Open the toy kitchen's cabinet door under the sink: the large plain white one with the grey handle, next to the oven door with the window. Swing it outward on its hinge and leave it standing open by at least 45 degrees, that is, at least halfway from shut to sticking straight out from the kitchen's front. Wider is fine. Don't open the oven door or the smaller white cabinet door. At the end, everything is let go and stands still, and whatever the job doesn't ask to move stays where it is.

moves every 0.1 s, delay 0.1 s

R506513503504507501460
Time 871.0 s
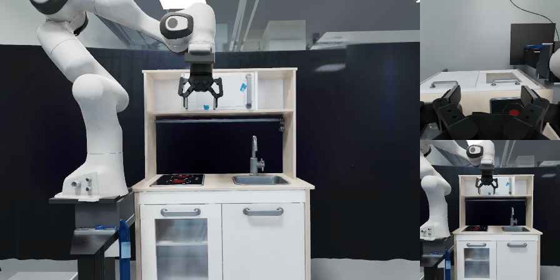C502 R494484467497600499400497504085e379395473

R511525506509515501460
R517538508513521502460
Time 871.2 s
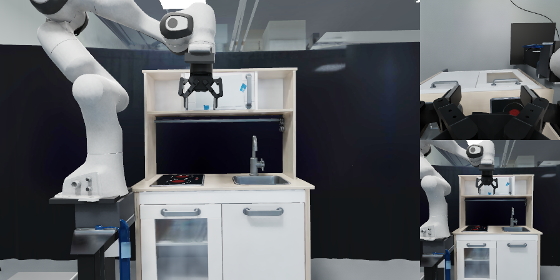C502 R495485468497600500400497506076e379395473

R519549508515525504464
R520554507516526505480
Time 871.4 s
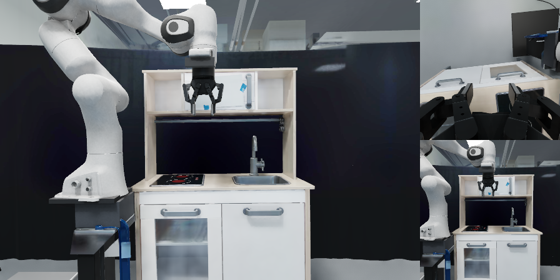C502 R497488469498600507401497515047e383394472

R520554507515527506489
R520553507515527506500
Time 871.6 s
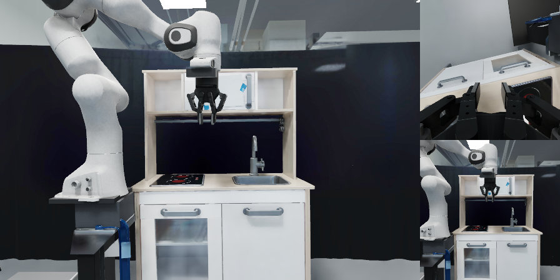C502 R500495471498599516404494526032e389391471

R520551507515527505500
R520550507515527505500
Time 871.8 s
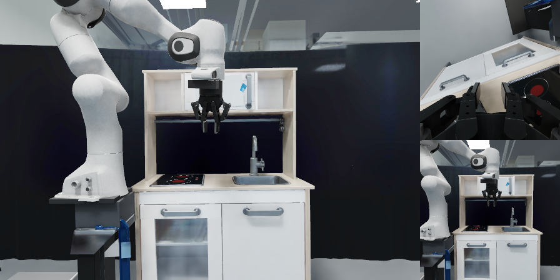C502 R503502472499597524408490538032e397389470

R519550508515527505500
R518550509515526505500
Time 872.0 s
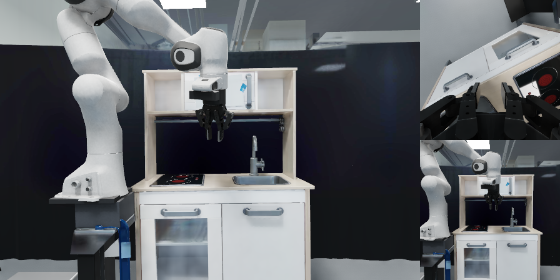C502 R506508473501595532414485549032e404388470

R519550510514525505500
R519550509514524504500
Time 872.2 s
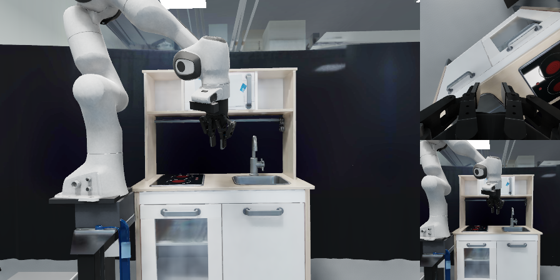C502 R509514474504592539422479559032e412388469

R520550508514524504500
R522550507514524504500
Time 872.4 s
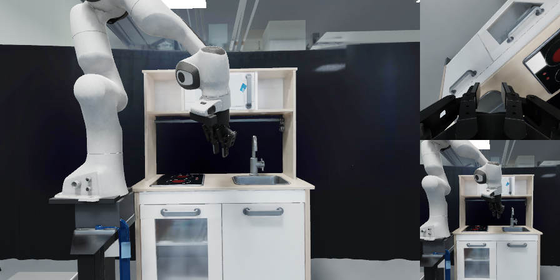C502 R511521476509589546430473566032e419388468

R524550506513523504500
R526550505513523504500
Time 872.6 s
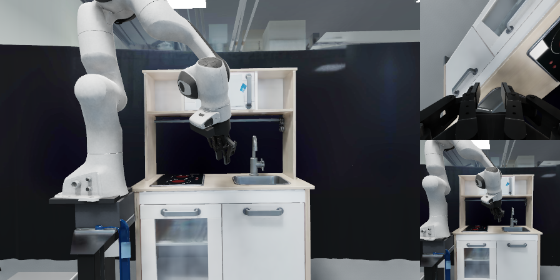C502 R514527478514585551440466572032e427389468

R526551505513523504500
R526552505513523504500
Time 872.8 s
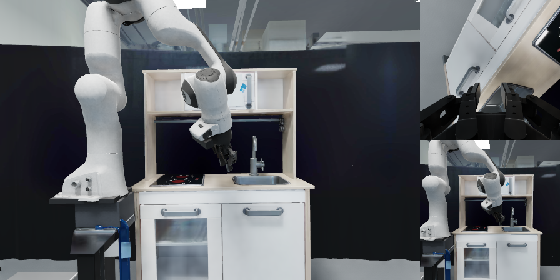C502 R517533479519581555450460576032e436391468

R525552507514523504500
R526552508514523504500
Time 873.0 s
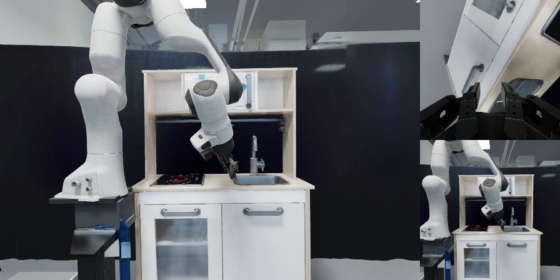C502 R520539479525577558460454579032e445394469

R526552508515523503500
R526551507515523503500
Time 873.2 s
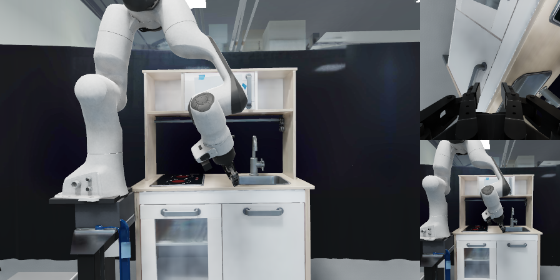C502 R523545481531574560471447580032e453398469

R525551507515523502500
R524549505514522502500
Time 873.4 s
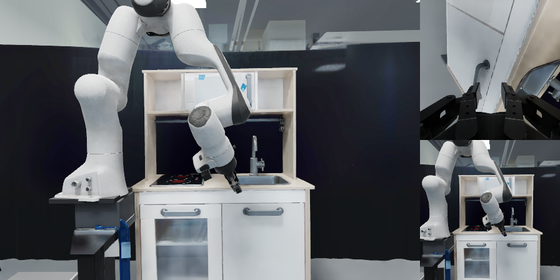C502 R526552482538570561482441579032e460403469

R522545505513520502500
R519539504511517501500
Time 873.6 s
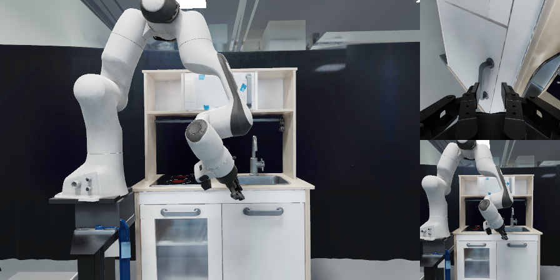C502 R529558483544566561491435576032e467408468

R518531506507512501500
R516523508504507500500
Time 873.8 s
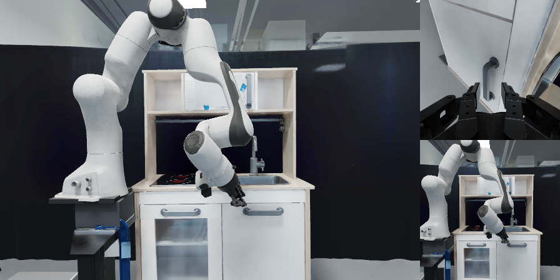C502 R531563484548563561498432573032e472412467

R514517509502503499500
R512511508
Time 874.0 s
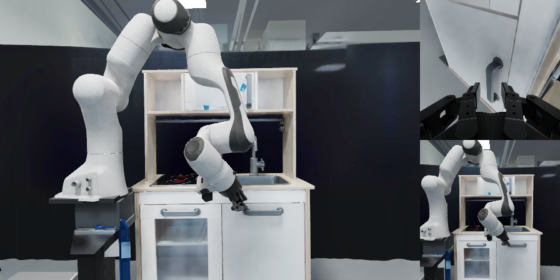C502 R533566485549563560501430572032e475415467

R510510507
R508511506
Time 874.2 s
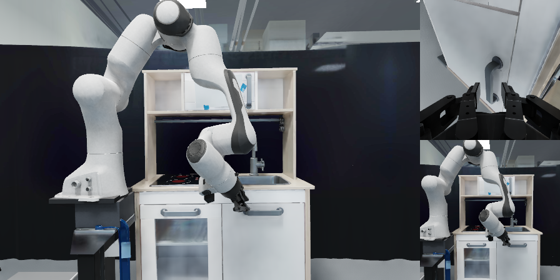C502 R534567486550562561501430571032e475416467

R507512506
R506513506
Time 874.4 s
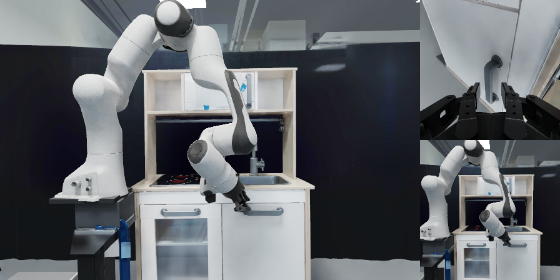C502 R535567486550562561501430571032e476417467

R506513506
R506512505
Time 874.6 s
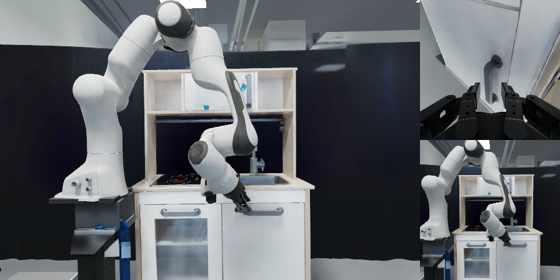C502 R536568487550562561501430571032e476417468

R505511505
R504510504
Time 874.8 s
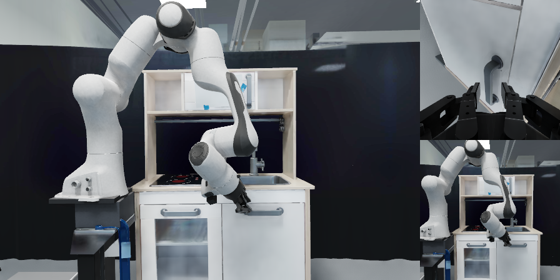C502 R536568487550562561501430571032e477418468

R503509503
R502508503
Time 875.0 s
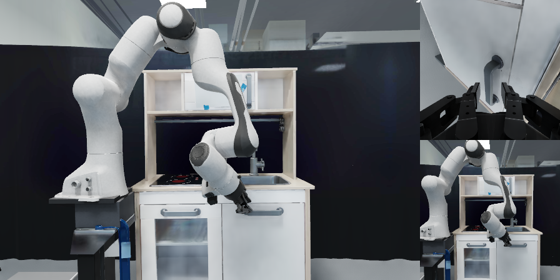C502 R536569488550562561501429571032e477418468

R502508502
R502507502
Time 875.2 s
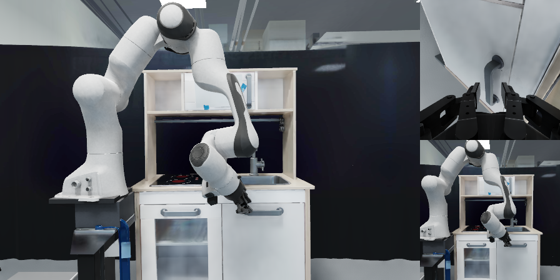C502 R537569488550561561501430571032e477419468

R501506501
R501503500
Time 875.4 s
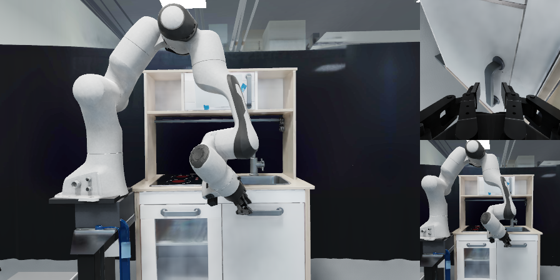C502 R537570488551561561501430571032e478419468

hold
R501499498
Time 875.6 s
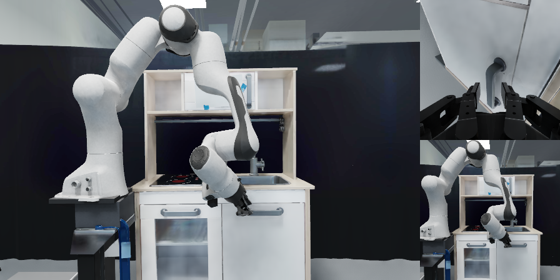C502 R537571489551562561501430571032e479420468

R500498498
R500498498
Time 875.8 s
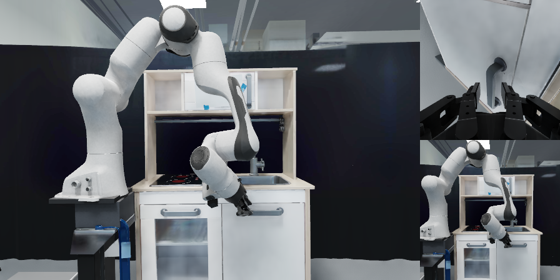C502 R537571489551561560501430571032e479420468

R499498499
R499498499
R499498500
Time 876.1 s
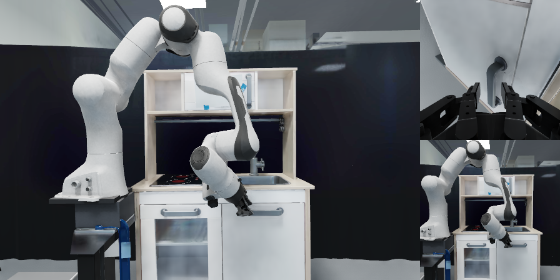C502 R537571488551561560501430571032e479420468

R499498500
R499498501
R499498500
R504502505
R508506509
R508506508
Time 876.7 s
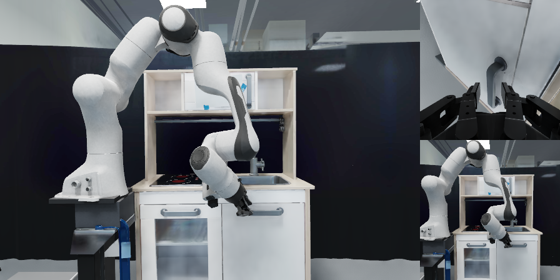C502 R537571489551561560501430571032e479420468

R510510509
R510513509
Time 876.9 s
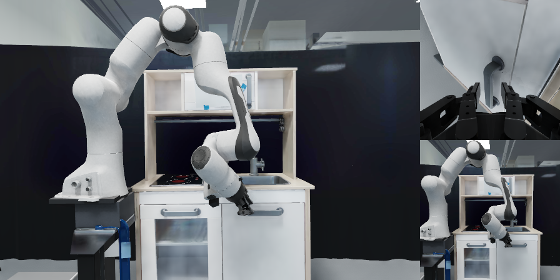C502 R538571490551561560501429571032e479420468

R510516508
R508516508
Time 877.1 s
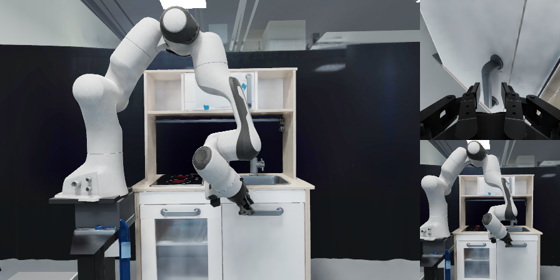C502 R540571491551561560501429571032e479421468

R507516507
R506515507
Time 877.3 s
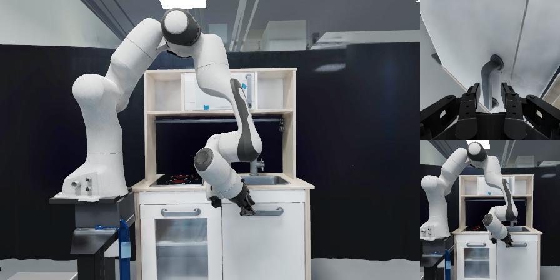C502 R541572492551561561501429571032e480422468

R506514507
R506514507
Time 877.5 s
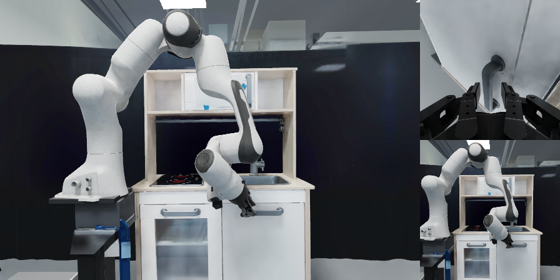C502 R541573493552561561501429570032e481423468

R506513508
R505512506
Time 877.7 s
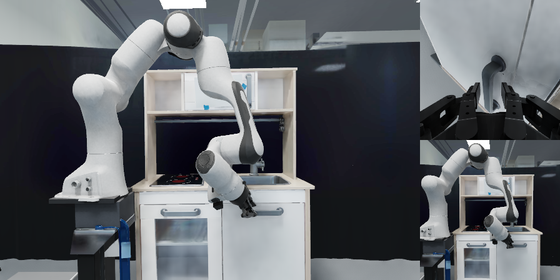C502 R542574493552561561501429570032e481424468

R503511505
R502509503
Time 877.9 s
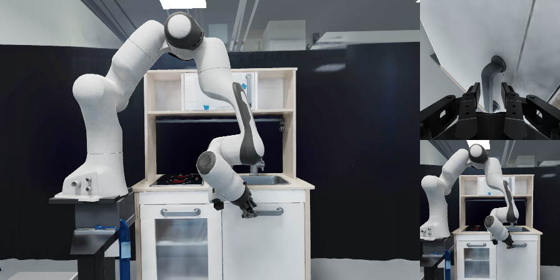C502 R542575494552561561501429570032e482424469

R502508503
R502508502
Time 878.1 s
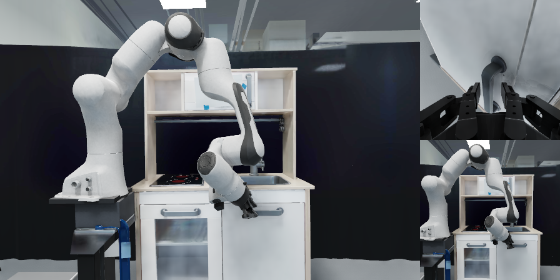C502 R543575494551561561501429570032e482425469

R502508503
R501507502
R501506501
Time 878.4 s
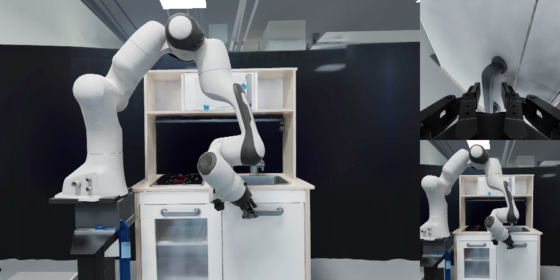C502 R543576495551561560501429571032e482425469

R500504499
hold
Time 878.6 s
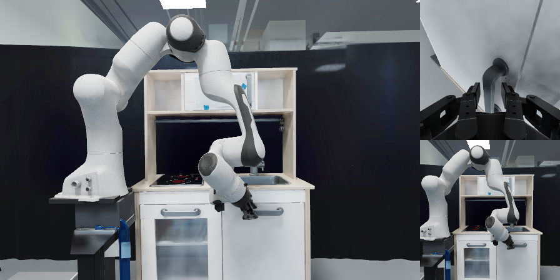C502 R543577495551561560501430571032e483426470

hold
R500498499
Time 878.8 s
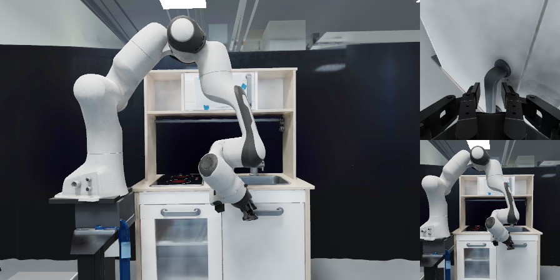C502 R543577495550562560501430571032e483427470

R501497499
R501497499
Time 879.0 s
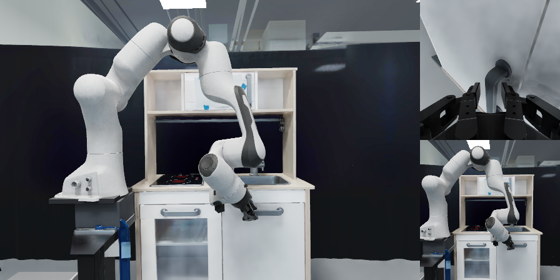C502 R543578495551562560501430572032e483427471

R500497500
R500497500
R500497501
R500497501
R500497501
R499498500
R499498500
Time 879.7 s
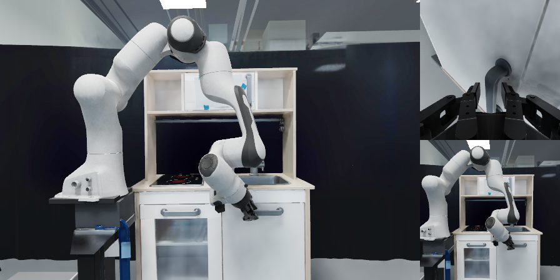C502 R543577495551562560500430571032e483427471

R499498500
R499498500501500500469
R499498500501500501469
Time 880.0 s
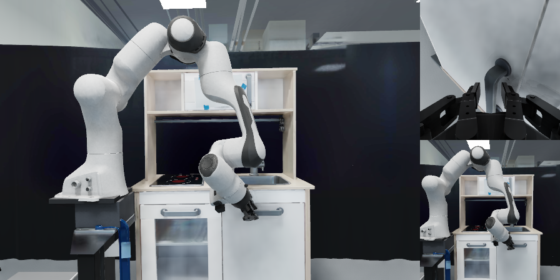C502 R543577495551562560500430571031e483427470

R499498499500500501470
R499499500500500501484
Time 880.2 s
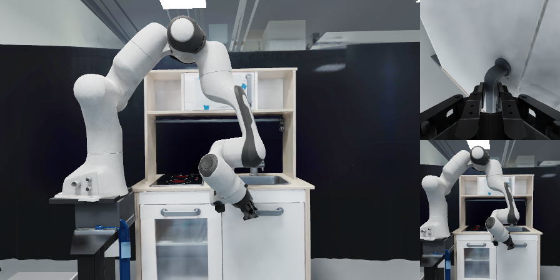C502 R543577495551561560501430571017e483427470

R499499500500500501483
R499499500500500501483
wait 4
R499499498500499500490
R499499496500499499490
R500499494500499498490
R500499491500498497490
R501499489500498495490
R501499486500497494490
R502499484500496494490
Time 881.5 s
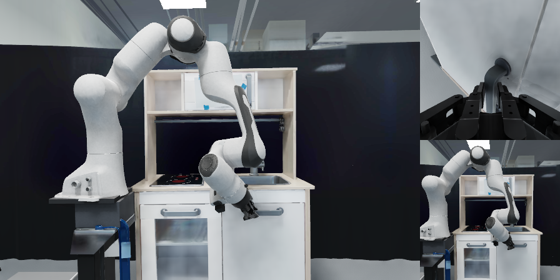C502 R543577495551561560501430571017e483427470

R502499481500495493490
R504499477500493494490
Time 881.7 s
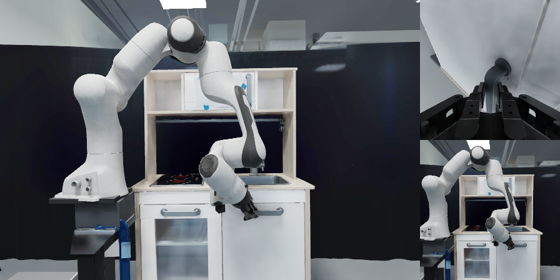C502 R543577494550561561499429571017e483427470

R505499474500491494490
R507499469500487495490
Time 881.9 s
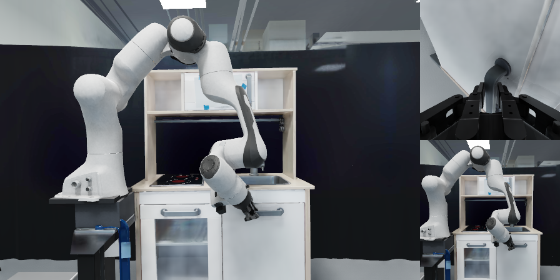C502 R544577492549561562497430571017e484427469

R508498470502485496490
R512498467503481497490
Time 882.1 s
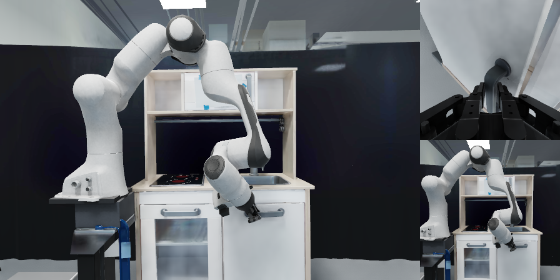C502 R545577488546561565491431572017e484428468

R515498463503478497490
R519498461503476497490
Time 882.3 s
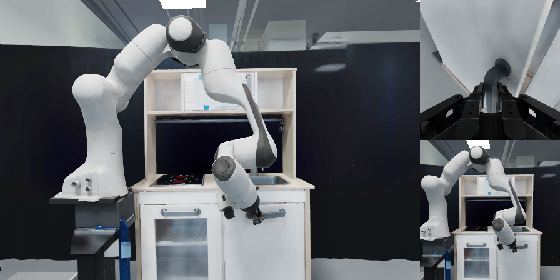C502 R546577484539561569484431570017e485430465

R522498461503475497490
R526498462504475498490
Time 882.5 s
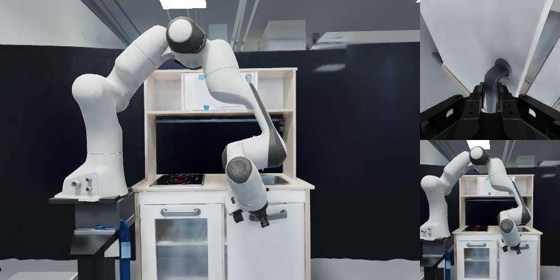C502 R548577478530561573476431568017e486433463

R528498463504475498490
R532498464504474498490
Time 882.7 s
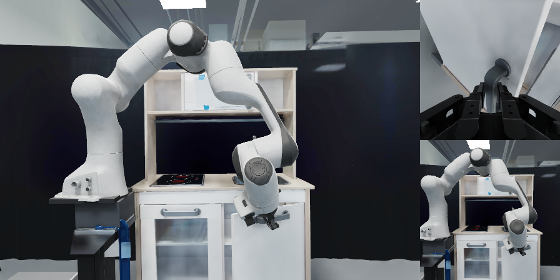C502 R551577473521561576467431565017e488437461

R534498465504474498490
R536498469504475498490
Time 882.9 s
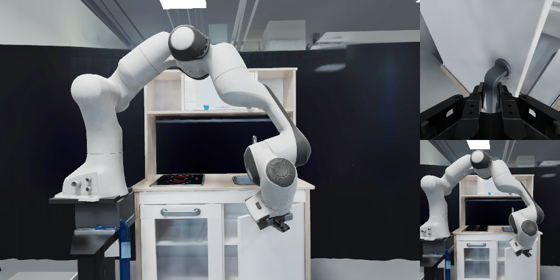C502 R555577469511561578460431560017e489442459

R534498473505477499490
R531498478505480499490
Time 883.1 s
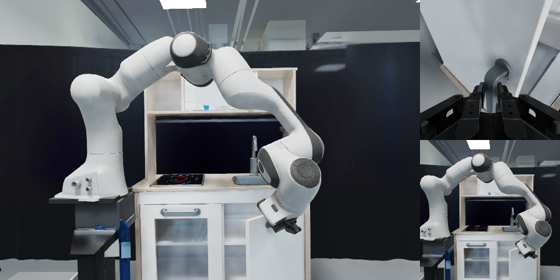C502 R559577465502562579452431555017e491448456

R528498482505484499490
R524498486505487499490
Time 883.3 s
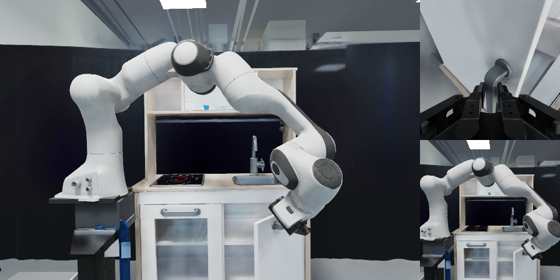C502 R563577462494561579447431550017e492455454

R520498489505489500490
R518498491505491500490
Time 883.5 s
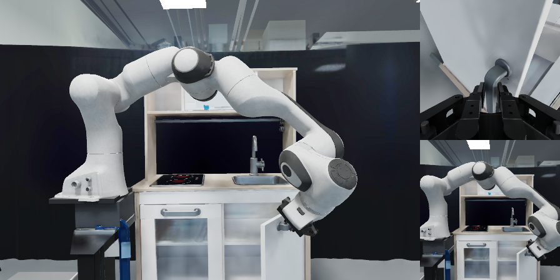C502 R566577460489561578444431546017e492460453

R515498493505493500490
R514498494505493500490
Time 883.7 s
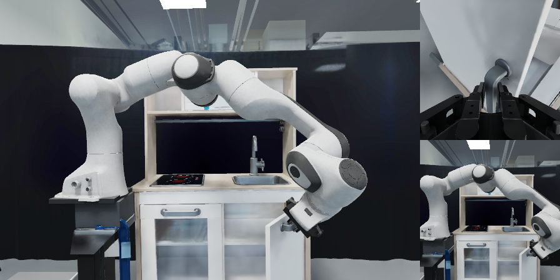C502 R568577459486561578442431543017e492464451

R513498495504494500490
R513498495504494500490
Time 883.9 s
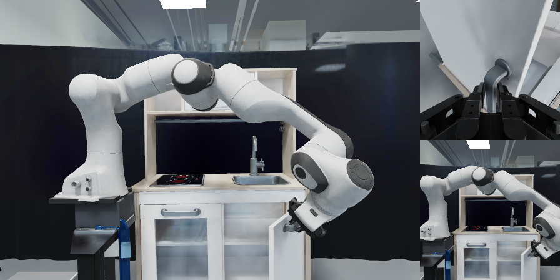C502 R569577458483561577441431541017e492468450

R510498496504496500490
R508498498504497500490
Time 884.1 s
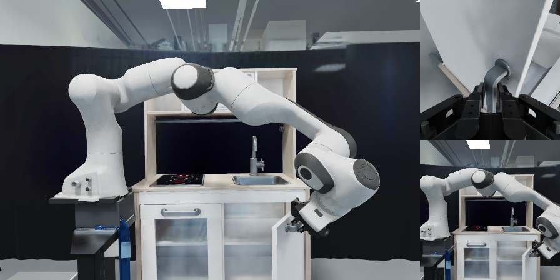C502 R570577458481561577440431540017e492472449

R505498499504499500490
R504498499504500500490
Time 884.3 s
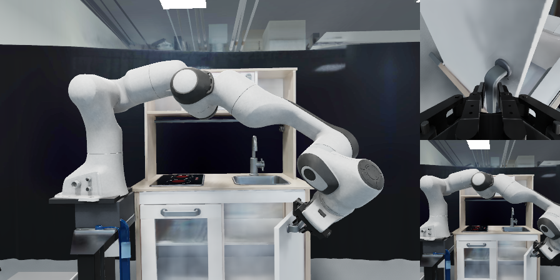C502 R571577457480561577439431539017e492474449

R503498500504500500490
R503498500504500500490
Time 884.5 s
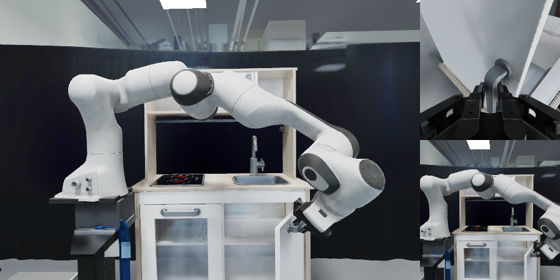C502 R571577457479561577439431538017e492475448

R503498500504500500490
R503498500503500499490
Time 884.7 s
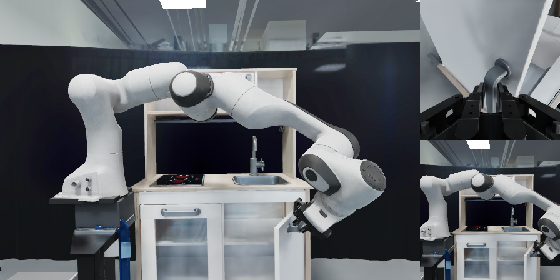C502 R571577457479560577440430538017e491477448

R503498500503500499490
R503498500
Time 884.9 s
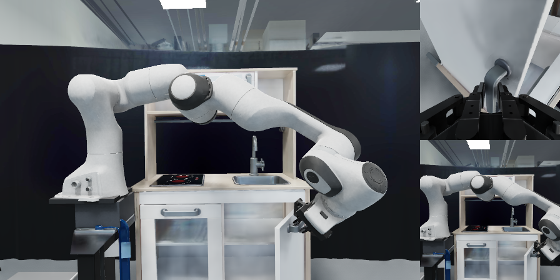C502 R571577457479559578440429537017e491479447

R502498500
R501498501
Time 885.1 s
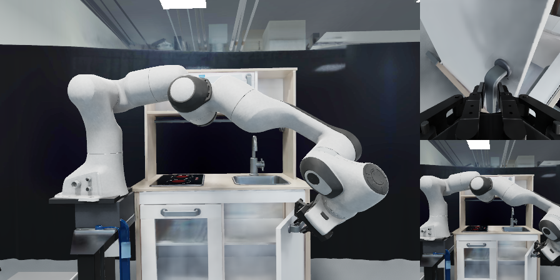C502 R572577457479558579440429536017e490480446

hold
R500498501
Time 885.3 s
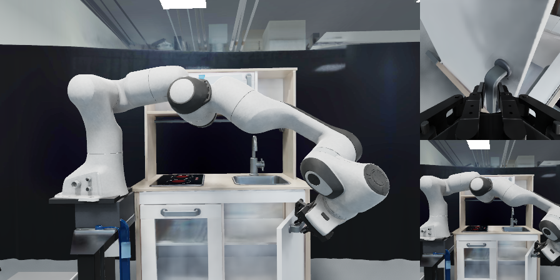C502 R572577457479558579439429536017e490481446

R500498501
R500498501
R500498501
R500498501
R500498501
R500498501
R503488489499500498540
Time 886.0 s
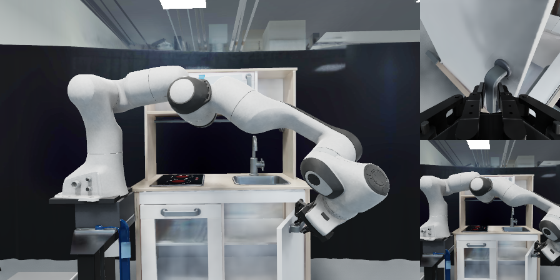C502 R572577457479558579439429536017e490481446

R506478478498500496540
R507463469497500494540
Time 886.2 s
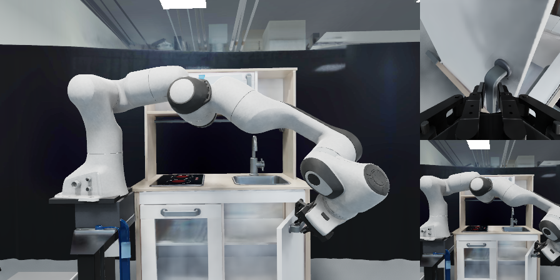C502 R572577457479558579439429536023e490480446

R507453463495500493540
R502454471495499494540
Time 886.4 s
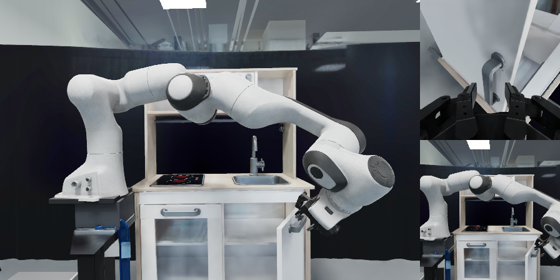C502 R575570452482558579438431537048e490477444

R496460482495498495531
R491475494495497497518
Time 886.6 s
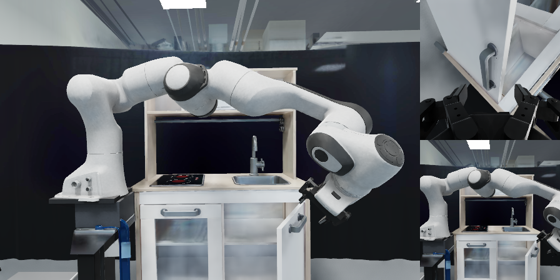C502 R577560446485560579436433539074e490471442

R488487500496496499505
R486502503495496500500
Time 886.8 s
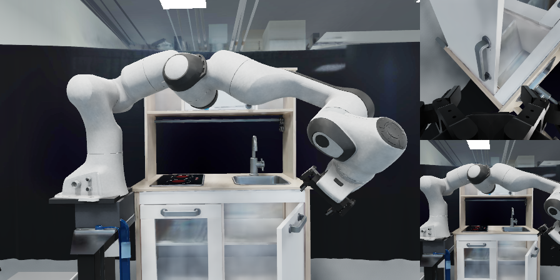C502 R578553445487560579435435539085e490465442

R486512503495495501500
R486518503495495501500
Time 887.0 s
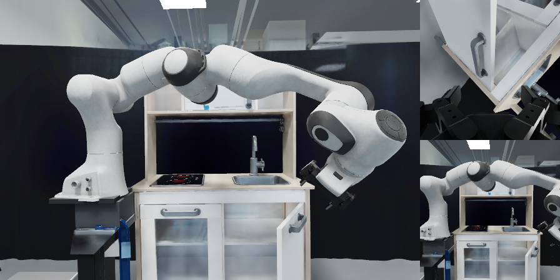C502 R578550445487559580435434539085e489463442

R487519502494495501500
R488519502494495500500
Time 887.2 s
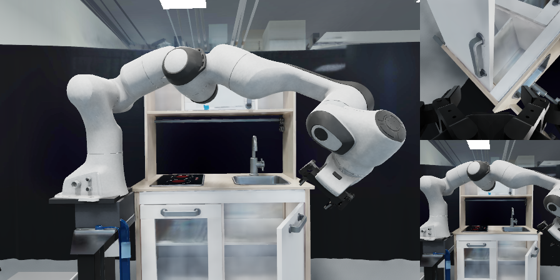C502 R577550445487559580436434538085e489462442

R489518501494495500500
R492515501495497500500
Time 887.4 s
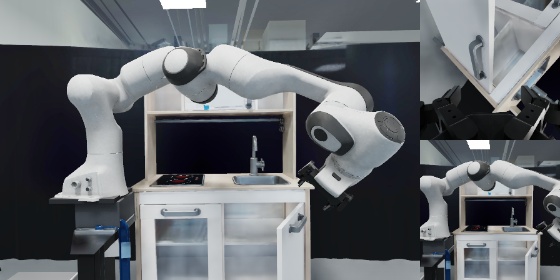C502 R576552445485560578435434538085e490462443

R496510501496498500500
R498504500
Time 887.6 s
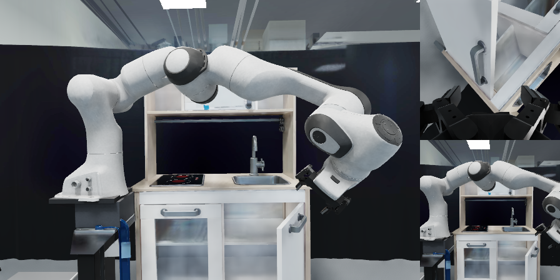C502 R575554446484562577434435538085e490462444

hold
R501498498
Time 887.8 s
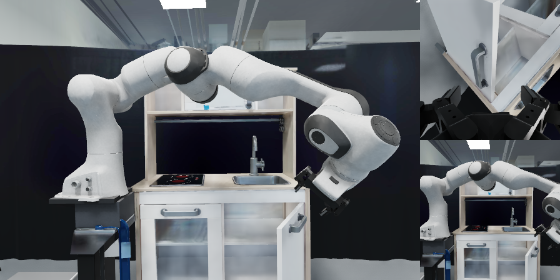C502 R574555446483563576434436539085e490461445

R501498498
hold
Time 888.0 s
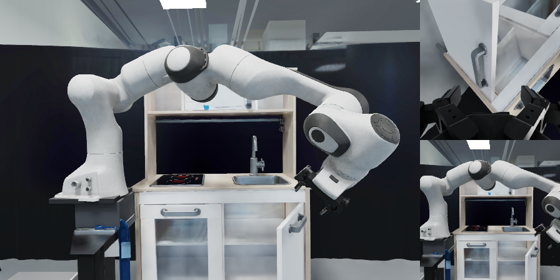C502 R574555446483563576434436539085e490460445

hold
hold
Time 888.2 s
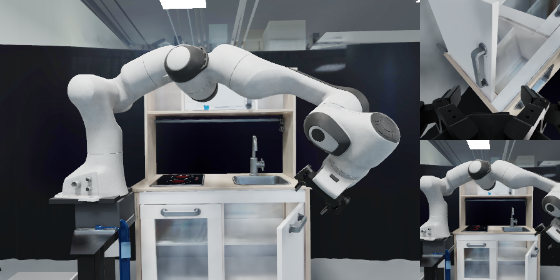C502 R574554445483563576434436539085e490460445

hold
hold
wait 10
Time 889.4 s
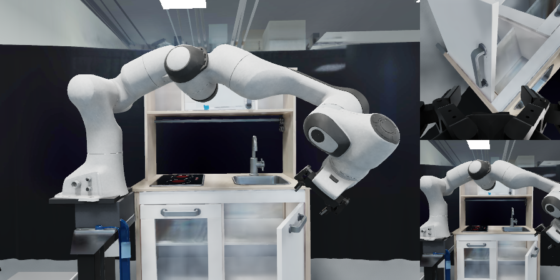C502 R574555445484563576434436539085e490460445

hold
hold
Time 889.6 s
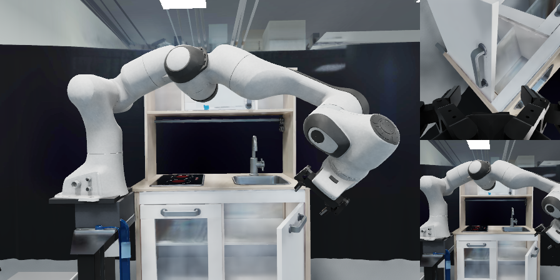C502 R574555445484563576434436539085e490460445

done
